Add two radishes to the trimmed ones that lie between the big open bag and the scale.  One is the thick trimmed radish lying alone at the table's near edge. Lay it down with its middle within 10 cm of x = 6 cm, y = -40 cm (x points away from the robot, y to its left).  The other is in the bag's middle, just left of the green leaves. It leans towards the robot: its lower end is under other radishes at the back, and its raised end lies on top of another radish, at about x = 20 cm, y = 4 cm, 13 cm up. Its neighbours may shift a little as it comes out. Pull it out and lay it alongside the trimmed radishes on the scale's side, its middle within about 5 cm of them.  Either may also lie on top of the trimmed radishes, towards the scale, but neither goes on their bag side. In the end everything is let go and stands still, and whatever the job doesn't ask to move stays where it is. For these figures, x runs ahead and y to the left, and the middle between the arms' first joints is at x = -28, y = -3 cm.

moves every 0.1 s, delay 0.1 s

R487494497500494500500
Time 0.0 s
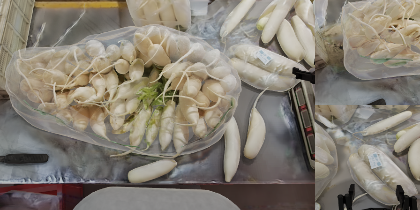C567 R608643340468559574592502539071e617637222 L392642286519582553594501466070e389607175

R473488493500489501500
R467485492500487501500
R467485492500487500500
R468485492501487500500
R467486491501487500500
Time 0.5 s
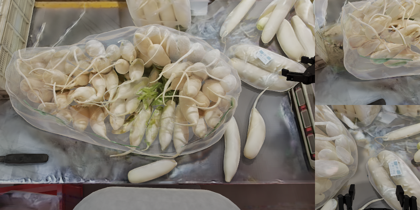C567 R595637337453559566583504555070e620633223 L392642286519582553594501466070e389607175

R466487490500487500500e511480502
R465487490500487500500e512477503
R482495494500493499500
R480495493500492500500
R471492490500488501500
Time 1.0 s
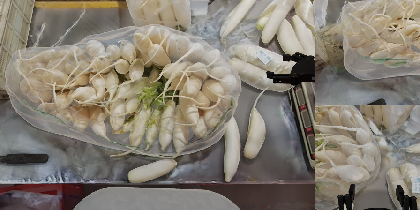C567 R580632333441558556571505571070e624625225 L392642286519582553594501466070e389607175

R469491489500487500500e508479506
R469492488500487500500e508476506
R468495487500486500500
R472496488500488500500
R472496487502488498491
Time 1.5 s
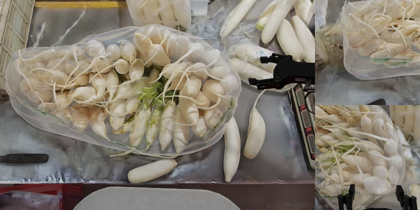C567 R564628328429557540553506585070e627617228 L392642286519582553594501466070e389607175

R468497485503487497491
R470497485502488498494e502487510
R471499485503488498500e501490510
R470502483504487496500
R472502483503487497500
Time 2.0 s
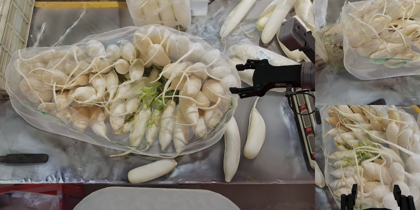C567 R549628321424559527534501594062e627613233 L392642286519582553594501466070e389607175

R472503483503487498500
R471507481503487498500
R472507481502488498500e497500512
R474509480502487497500e497497511
R475512479503487497500
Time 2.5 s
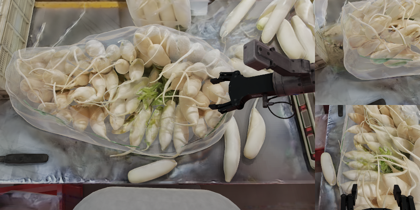C567 R535632312423562512512496599062e625616240 L392642286519582553594501466070e389607175

R476512479503487498500
R478515477502489497500
R478517476502491496500
R477519475502491496500e498498508
R479521475501492496500e499497507
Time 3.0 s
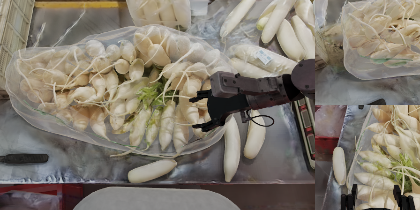C567 R524640302426567500493491599062e623618244 L392642286519582553594501466070e389607175

R483522475501493495500
R483522475501494495500
R488514483501496497500
R490515483500496498500
R489522480500495497500e498500503
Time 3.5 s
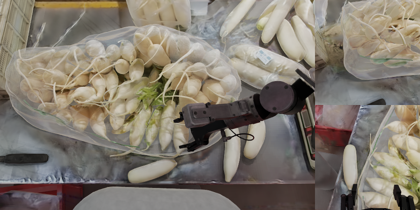C567 R516649292431572495482490598062e622619247 L392642286519582553594501466070e389607175

R487525475500494496500e497501505
R492516483501496497500
R493513486500497498500
R494514487500497498500
R494513486500497498500
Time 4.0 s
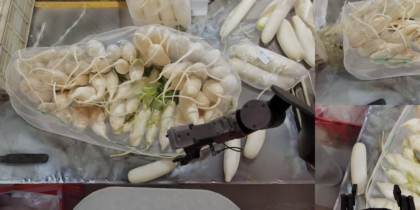C567 R511659284435576491475491596062e621620249 L392642286519582553594501466070e389607175

R496511488500497498500
R496509490
R497507492500498499500
R497506493
R497506493
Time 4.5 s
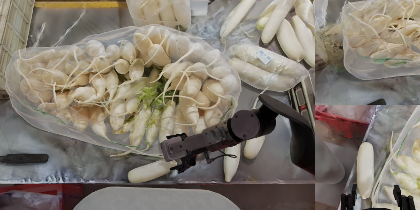C567 R509663280438578489472491595062e620622249 L392642286519582553594501466070e389607175

R498506494499499499500e500496503
R498506494e500496504
R499504497501499499500
R500502498
hold
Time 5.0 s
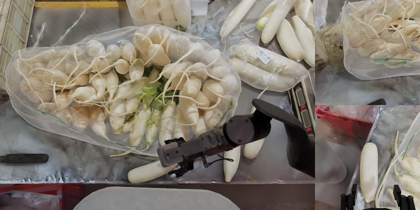C567 R508666278439578488470491595062e619622250 L392642286519582553594501466070e389607175

hold
hold
R493511497500500498500
R486523494500500496500
R481529489499500496500
R482529489499500496500
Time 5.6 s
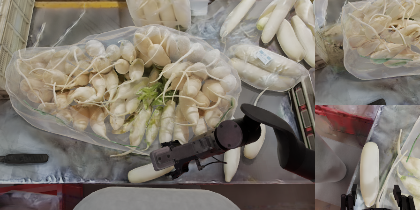C567 R505672277442581489470491595062e616625253 L392642286519582553594501466070e389607175

R484527489498500496500
R490516493
R494514495499500498500
R495516497500500497500
R494516496
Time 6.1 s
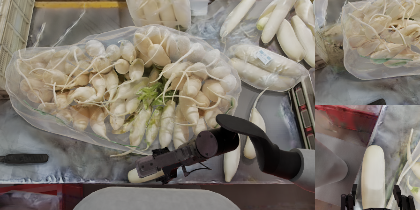C567 R499682274446584489470494595062e610631257 L392642286519582553594501466070e389607175

R496511497
R498510498500501498500
R498509498
R498508498
R499508499500500499500
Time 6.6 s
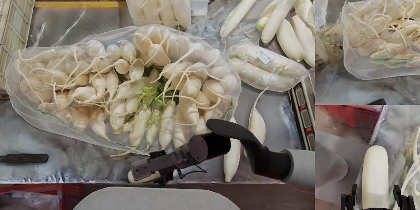C567 R498687274449585489470494595062e608634259 L392642286519582553594501466070e389607175

R499508499
R499508499500500498500
R499508499
R499504499499500499460
R500502500500500500460
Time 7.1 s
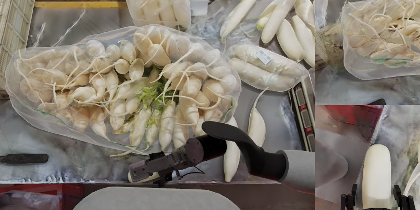C567 R497690273450586489470494595056e606635259 L392642286519582553594501466070e389607175

R500501500500500500460
R500501499500500500460
R500501499500500500460
R500501499500500500460
hold
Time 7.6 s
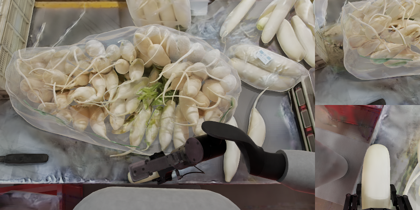C567 R497690274450586490470494595047e607634259 L392642286519582553594501466070e389607175

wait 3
R501486498495501500490
R502471496491501501490
R506458504491506502490
R511454508490510501490
R515456512490512500490
R517459514490513499490
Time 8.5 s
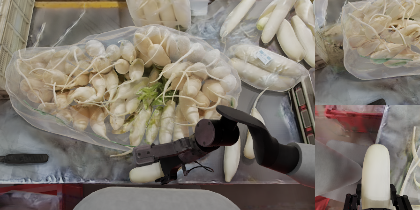C567 R501675272448583479480512597047e609631260 L392642286519582553594501466070e389607175

R518463515490514498490
R518466516490515498490
R520468520493516501490e523464492
R524470526498518502490
R525469527500519503490
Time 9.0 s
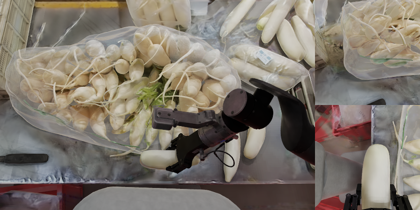C567 R511657279442579478506530595047e616620256 L392642286519582553594501466070e389607175

R526469526501518504490
R528470527501518504490
R528471527500518504490
R527475526501518505490e517469467
R526479525501519505490e515465464
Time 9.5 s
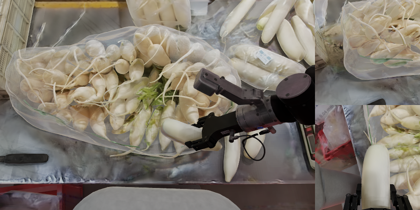C567 R524642291432574498533532589047e626609241 L392642286519582553594501466070e389607175

R529483524500520503490
R529484522500519504490
R519490514501511502490
R521493513500510500490
R525490516500512501490
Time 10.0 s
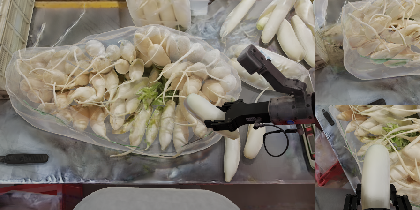C567 R536635300431570518555535576047e630595226 L392642286519582553594501466070e389607175

R523492516501511501490
R523495513500509499490
R528496514500509498490
R534494519500511498490
R521494512500507499490
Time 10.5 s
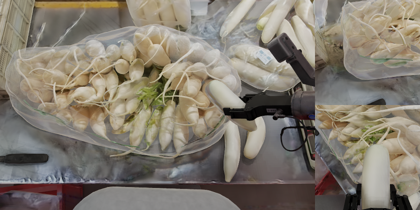C567 R550633307436571530568534565047e629588218 L392642286519582553594501466070e389607175

R522496511501506498490
R528497513501508498490e497483489
R535498517501510498490e496481489
R522500509499506499490
R523501509500507498490
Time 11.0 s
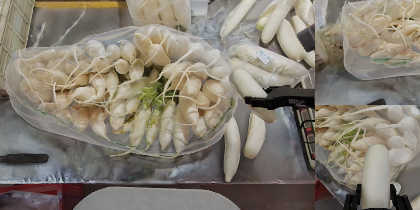C567 R563632313443573538578531555047e628582213 L392642286519582553594501466070e389607175

R529502511500509498490
R536504513500511497490
R523502508500508498490
R522506506500508498490
R527511507500510498490
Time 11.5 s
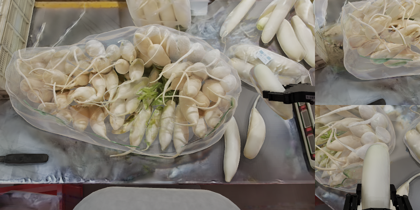C567 R577634317453575546586528543047e627578210 L392642286519582553594501466070e389607175

R534514507500513497490
R532517504500512495490
R530521501500511494490
R525522499499510494490
R523524497499509493490e500503497
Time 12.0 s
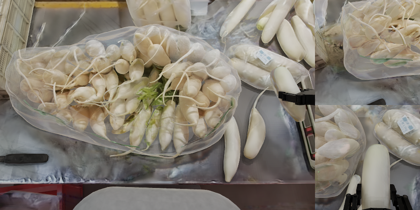C567 R593643318470579554595520524047e625574207 L392642286519582553594501466070e389607175

R520526495499508492490e501505498
R518526495499508492490
R509515498500504496490
R507518495500504496490
R511526493500506494490
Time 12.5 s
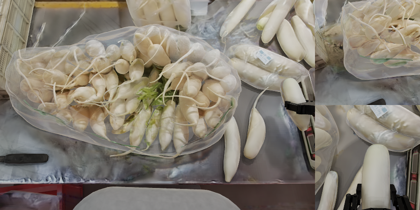C567 R603655316488583555599508510047e625575206 L392642286519582553594501466070e389607175

R512531489498507493490
R507521493499504495490
R503517494499503497490
R505516495500504497490e503508502
R503516494499503497490e503508502
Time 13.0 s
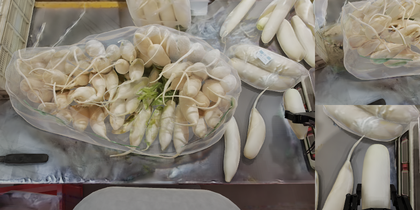C567 R608667312502584554600498501047e626575208 L392642286519582553594501466070e389607175

R501511497500502498490
R501508499501502498490
R501508498
R500506498500501499490
R501506498
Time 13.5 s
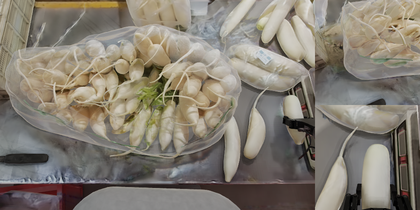C567 R610672310507584553600494496047e626578209 L392642286519582553594501466070e389607175

R500506499500501499490
R501506499500501498490
R500504499
hold
hold
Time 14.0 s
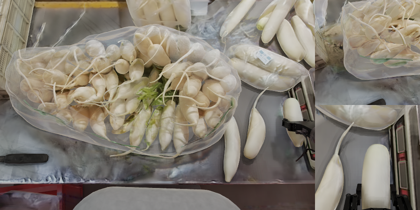C567 R610675309510584553599491495047e627579211 L392642286519582553594501466070e389607175

R499499501
R499499501
hold
R503510504499501498490
R506519506498502497490
R504518504498502498490
R503516502498501498490
R503515502
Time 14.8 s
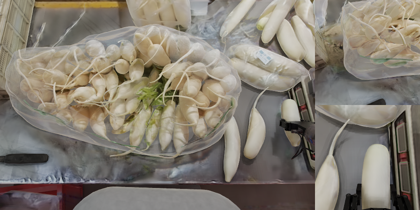C567 R612681311514585551599488493047e628583214 L392642286519582553594501466070e389607175

R503514501499501499490
R503510501
R502508501
R502507500
R501508499
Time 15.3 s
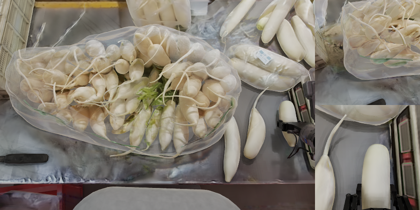C567 R613686311515585550599487493047e629586217 L392642286519582553594501466070e389607175

R501508500
R501508500
R502506500
R502504500499501499514
R501502500499501499508
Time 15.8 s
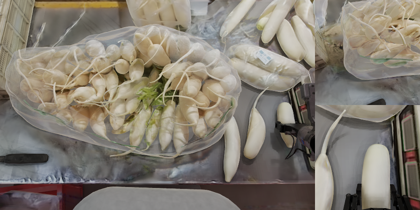C567 R613689311516585550599486493048e630587219 L392642286519582553594501466070e389607175

R500500500500500500506
hold
hold
hold
hold
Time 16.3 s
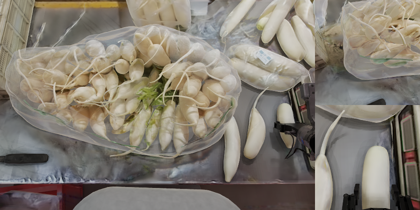C567 R613689311516585550599486492055e629587219 L392642286519582553594501466070e389607175

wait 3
R498485501
R496470501
R489452511503499500500
R484445516503498501500
R476445525505495502500
R472449531507494502500
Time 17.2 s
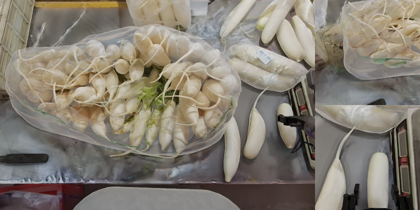C567 R608672314514586549599488494055e629585215 L392642286519582553594501466070e389607175

R468453533508493502500
R467454533508493503500
R465454532507493503500
R465454532507493503500
R460457529508492504500
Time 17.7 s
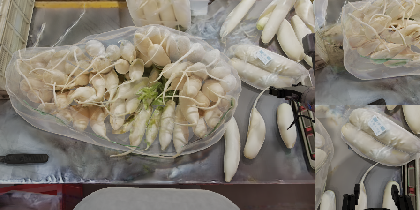C567 R592650329504581559600491505055e630592222 L392642286519582553594501466070e389607175

R456459525508492504500
R459469517506493503500
R463476512505494502500
R465481509504495501500
R475486506503497501500e493514522
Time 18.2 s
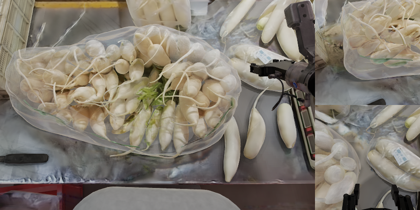C567 R574636338494575566599494515055e628602236 L392642286519582553594501466070e389607175

R473489503502497501500e491512523
R468491501501497500500
R461489501501495500500
R472491502501497500500
R472493500501497500500e492493519
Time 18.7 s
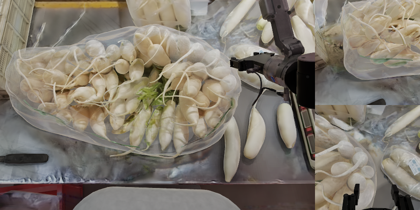C567 R559631340490574567598494521055e624607249 L392642286519582553594501466070e389607175

R467494499501497500500e490490521
R463492498502496500500
R473494498502497500500
R472498496501497500500
R467499495e487487521
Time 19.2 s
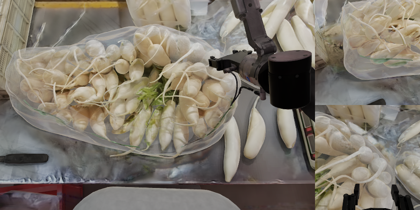C567 R546629340488573567597494525055e619606259 L392642286519582553594501466070e389607175

R460499493501496500500e485478523
R474496496502497499500
R474498497501497499500
R468501496501497500500
R462502496501497500500
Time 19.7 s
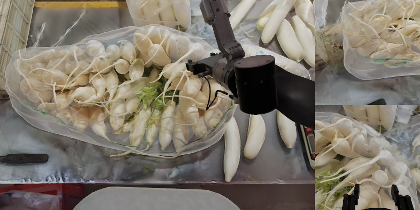C567 R529630337485573567595493529055e612600269 L392642286519582553594501466070e389607175

R474501498e485480515
R475503499501497499500
R470505499502497499500
R463508497501496500500
R474507498e482485512
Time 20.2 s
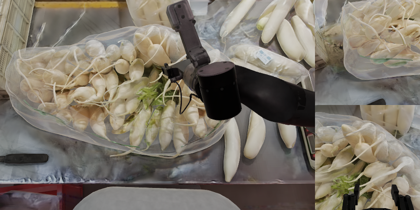C567 R516631337482572568594492533055e604595278 L392642286519582553594501466070e389607175

R476510500499499499500e480480512
R473510503500500497500
R466514501499498497500
R476510501
R479515502497501498500e474486510
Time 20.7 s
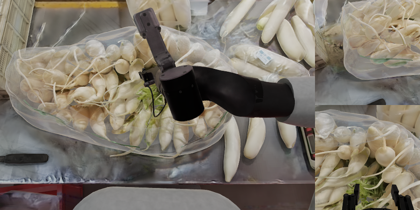C567 R499637337482573566593490537055e590591286 L392642286519582553594501466070e389607175

R475520504495502496500e466484511
R473518506497501495500
R480513505498501497500
R485515503497501498500
R487516504497501498500e480496504
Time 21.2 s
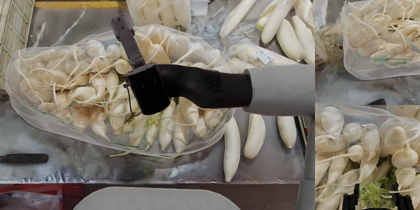C567 R489646339487578561593488536055e576588292 L392642286519582553594501466070e389607175

R488516503498501498500e481495503
R491509505500501498500
R492507503499500498500
R493507502
R494507501
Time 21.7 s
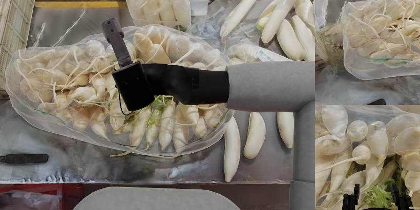C567 R484651341490580559593486535055e569587293 L392642286519582553594501466070e389607175

R495506501499500500500
R495506502499501499500
R495506502
R496505501
R498503500
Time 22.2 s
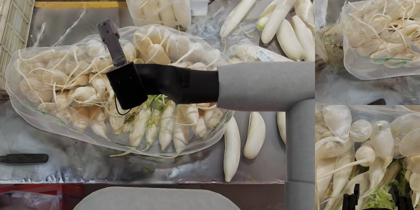C567 R482654342491581558593486535055e565588294 L392642286519582553594501466070e389607175

hold
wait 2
R501511507497501498500
R502520513496501495500
R503526516495502494500
R502526515495502495500
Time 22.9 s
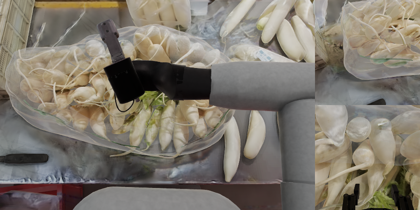C567 R482660345495584554592483534055e562590294 L392642286519582553594501466070e389607175

R502517510497501497500e491515501
R501514507497501497500e492516500
R500515507496501497500
R500510505498501498500
R500508505498501499500
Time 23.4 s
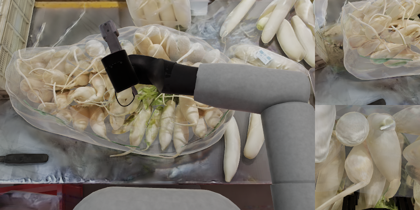C567 R483668350502587549592479534055e556596295 L392642286519582553594501466070e389607175

R499509505498501498500
R500510505498501498500e492513499
R499507502e496513499
R499506501498501500500
R499505501
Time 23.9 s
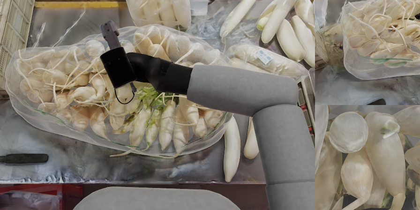C567 R483672352504588547592478533055e553600294 L392642286519582553594501466070e389607175

R500506502498501499500
R500507502
R500508502498500499500
R500507501e496510499
R500504499498500499460e498509499
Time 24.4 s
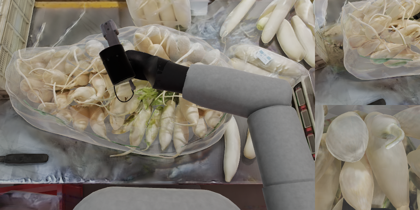C567 R483674354506589545592477533055e551601294 L392642286519582553594501466070e389607175

R500503498498501500460
R500502498499500500460
R499502498500500500462
R499502498500500500462
R500502498499500500462
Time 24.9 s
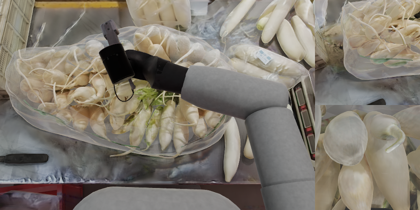C567 R483675354506589544592477533038e551603294 L392642286519582553594501466070e389607175

R500502498
R499502498
R499502498
R500501498
R500501498
R499501498
R499501498
R500501498
R502497493501498501490
R505493488503496503490
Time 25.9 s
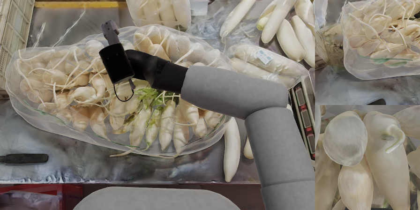C567 R483675354506590544592477532038e551603294 L392642286519582553594501466070e389607175

R505491486504494503490
R505489486503494503490
R504489486503494504490
R504488487504495504490
R503487487504495504490
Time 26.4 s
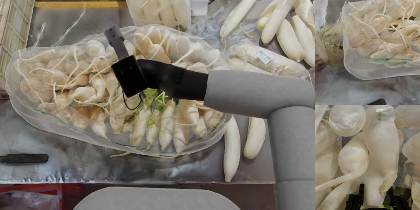C567 R487670348498586551590479539038e564602294 L392642286519582553594501466070e389607175

R503487487504494504490e520486499
R504487488504495504490e520484498
R506487488505495503490
R507486482504497506490
R509484475504498509490
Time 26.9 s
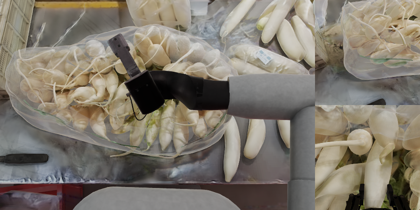C567 R489667341489583555587482545038e573598293 L392642286519582553594501466070e389607175

R510483472504499510490
R510485469503499510490e531493490
R506489479502499507490e520490493
R509486482503499507490
R512482478504499510490
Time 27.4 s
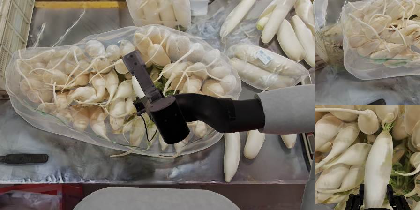C567 R493661326475578558588494546038e588597288 L392642286519582553594501466070e389607175

R509487482502499507490
R510487485498494508490
R513481484496489511490e547490468
R520475486496489512490e555490457
R521473490497489512490
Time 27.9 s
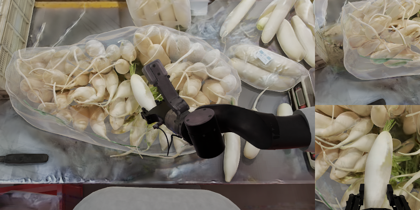C567 R497656315458574552583508555038e603596278 L392642286519582553594501466070e389607175

R522470493499489512490
R524467495500489512490
R527462498503490512490
R529458500506491512490
R530462503507490512490
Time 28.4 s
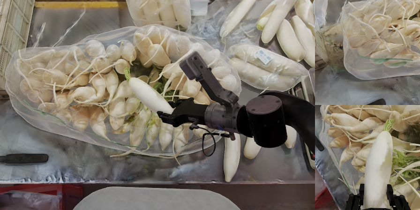C567 R507643308432564536564527572038e624594252 L392642286519582553594501466070e389607175

R531468506507489512490
R536479512506500508490
R538486514506510505490
R534489510506511504490
R533493509505510504490
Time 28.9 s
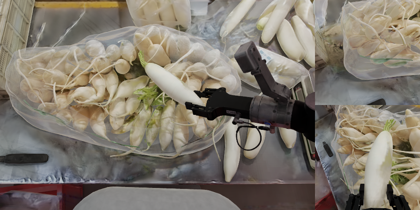C567 R525630310421548539555527579038e630596225 L392642286519582553594501466070e389607175

R535498510504510503490
R537500511504510503490
R524498508503506502490
R524500509503507502490e497492481
R530501511505509503490e496490477
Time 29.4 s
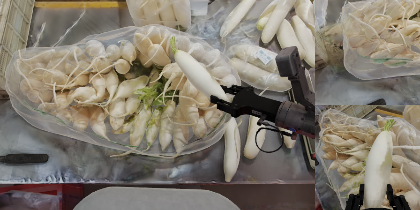C567 R540629313426541552565525572038e629596210 L392642286519582553594501466070e389607175

R538505512504511503490
R526502508503508502490
R525501508503508502490
R531501510505509503490
R538504512505511503490
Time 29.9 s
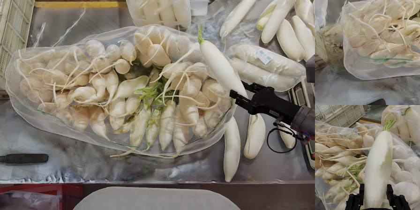C567 R554631317433534566574524563038e627593201 L392642286519582553594501466070e389607175

R526503508503508502490
R525504505503508502490
R531505506505510503490
R537508506505512503490e496490491
R535512502505512503490e496488493
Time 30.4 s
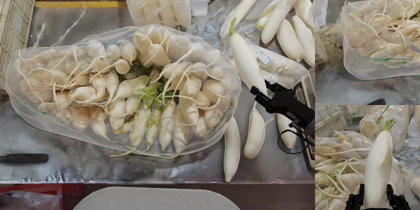C567 R569633320443526578582524552038e625592194 L392642286519582553594501466070e389607175

R533517498504513502490
R529517497503511501490
R524518492500508499490
R524522488497507497490
R525524487496508496490e496484497
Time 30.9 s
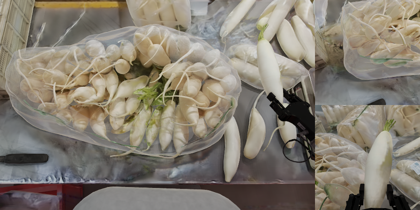C567 R583643317458523588590523537038e623588191 L392642286519582553594501466070e389607175

R517514492498505497490e498485502
R512516488498504496490
R513519485498505496490
R513526480496506496490
R508516487498504498490e500488506
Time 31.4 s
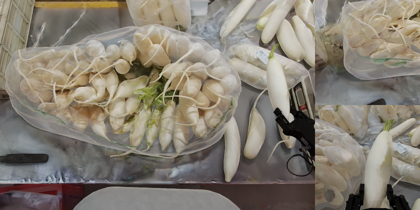C567 R591654310469531590595519526038e621582190 L392642286519582553594501466070e389607175

R506515486498504498490e501487511
R507522483498504496490
R508526480497505497490
R506517486498503498490
R505513489499503498490e503494512
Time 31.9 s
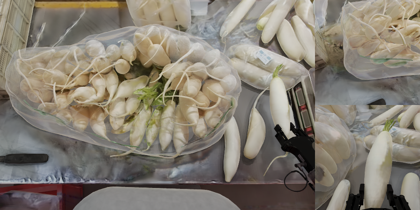C567 R595665301478537590597516517038e622578194 L392642286519582553594501466070e389607175

R506512490499503498490e504494516
R504514490498502498490
R504509493
R503506495500501499490
R503505496
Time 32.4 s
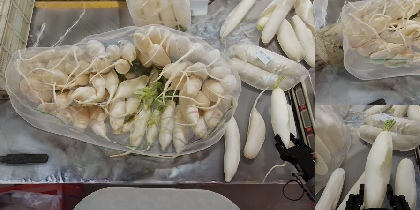C567 R597671296483540590598514513038e623577198 L392642286519582553594501466070e389607175

R502503497500501499490e502497511
R502503498e503496513
R501503498500501499490
R502503498
R501502499
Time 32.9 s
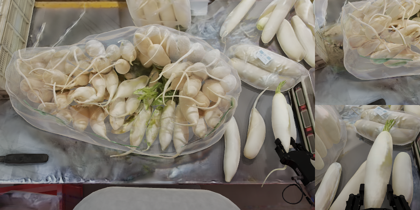C567 R598674293485542590599512510038e624576202 L392642286519582553594501466070e389607175

hold
R501498501
R500497502
R500497502
R500497502
R500497502
R501497502
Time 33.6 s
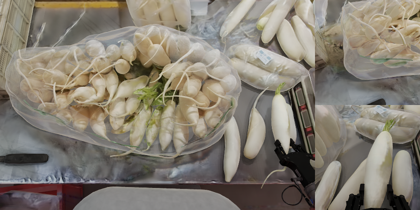C567 R598675293485541590599512510038e625577202 L392642286519582553594501466070e389607175

R501498502
R500498502
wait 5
R501509497494502498490
R501518495489503496490
R500519494489502496490
R499517495492501498490
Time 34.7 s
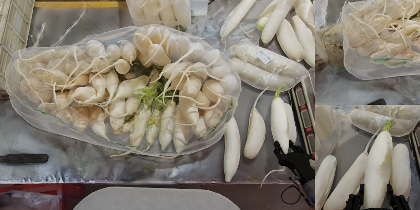C567 R599679292490550586599509507038e625577202 L392642286519582553594501466070e389607175

R499515496494500499490e503501513
R499509497497500499490e503500511
R500509497
R500509497498500499490
R500510496
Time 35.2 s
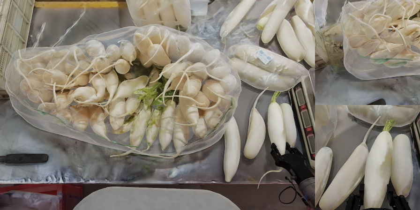C567 R599684292491555583600508505038e626577206 L392642286519582553594501466070e389607175

R500510497
R500510497498500499490
R500510497
R501508497
R501506496
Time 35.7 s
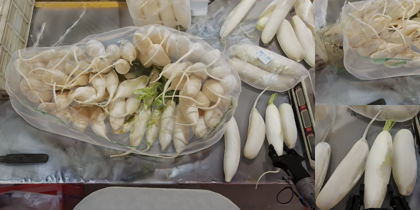C567 R599687291492556582600507505038e627579208 L392642286519582553594501466070e389607175

R501504497
R501503497
R501503497
R501503497
R501503497
R501502498
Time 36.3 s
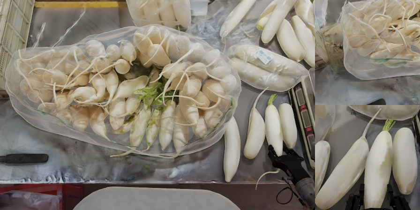C567 R599688291492557582600507505037e627580208 L392642286519582553594501466070e389607175

hold
hold
R500501499499500500514
R500500499499500500509
R500499500500500500507
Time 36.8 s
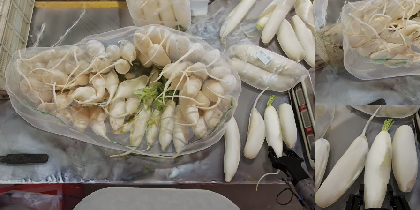C567 R599688290492558581600507505042e627580208 L392642286519582553594501466070e389607175

hold
hold
hold
R498490500503499501500
R499480500506500502500
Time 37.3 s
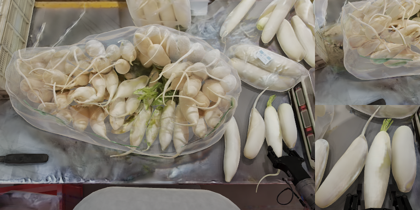C567 R599687291492557582600507505046e627579207 L392642286519582553594501466070e389607175

R502469504508501504500
R501463507510501505500
R502458514513501504500
R500459517513501504500e496488498
R501475512507501502500e498492503
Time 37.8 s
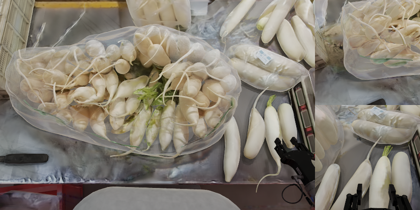C567 R599673293489543589599512507046e624574202 L392642286519582553594501466070e389607175

R500494502
hold
hold
hold
hold
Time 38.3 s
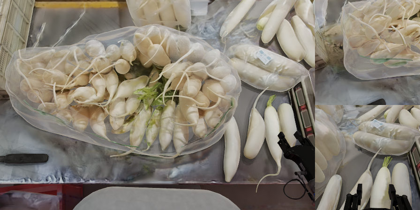C567 R599666296489537592599513507046e623572203 L392642286519582553594501466070e389607175

hold
hold
hold
hold
hold
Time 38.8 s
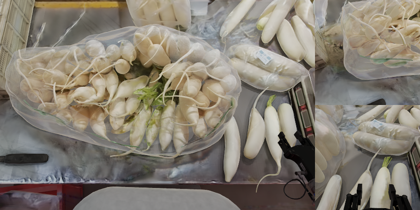C567 R599666296489537592599513506046e623572203 L392642286519582553594501466070e389607175

hold
hold
hold
hold
hold
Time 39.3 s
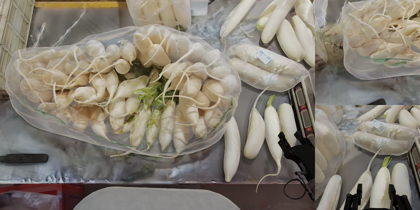C567 R599666296489537592599513506046e623572203 L392642286519582553594501466070e389607175

done
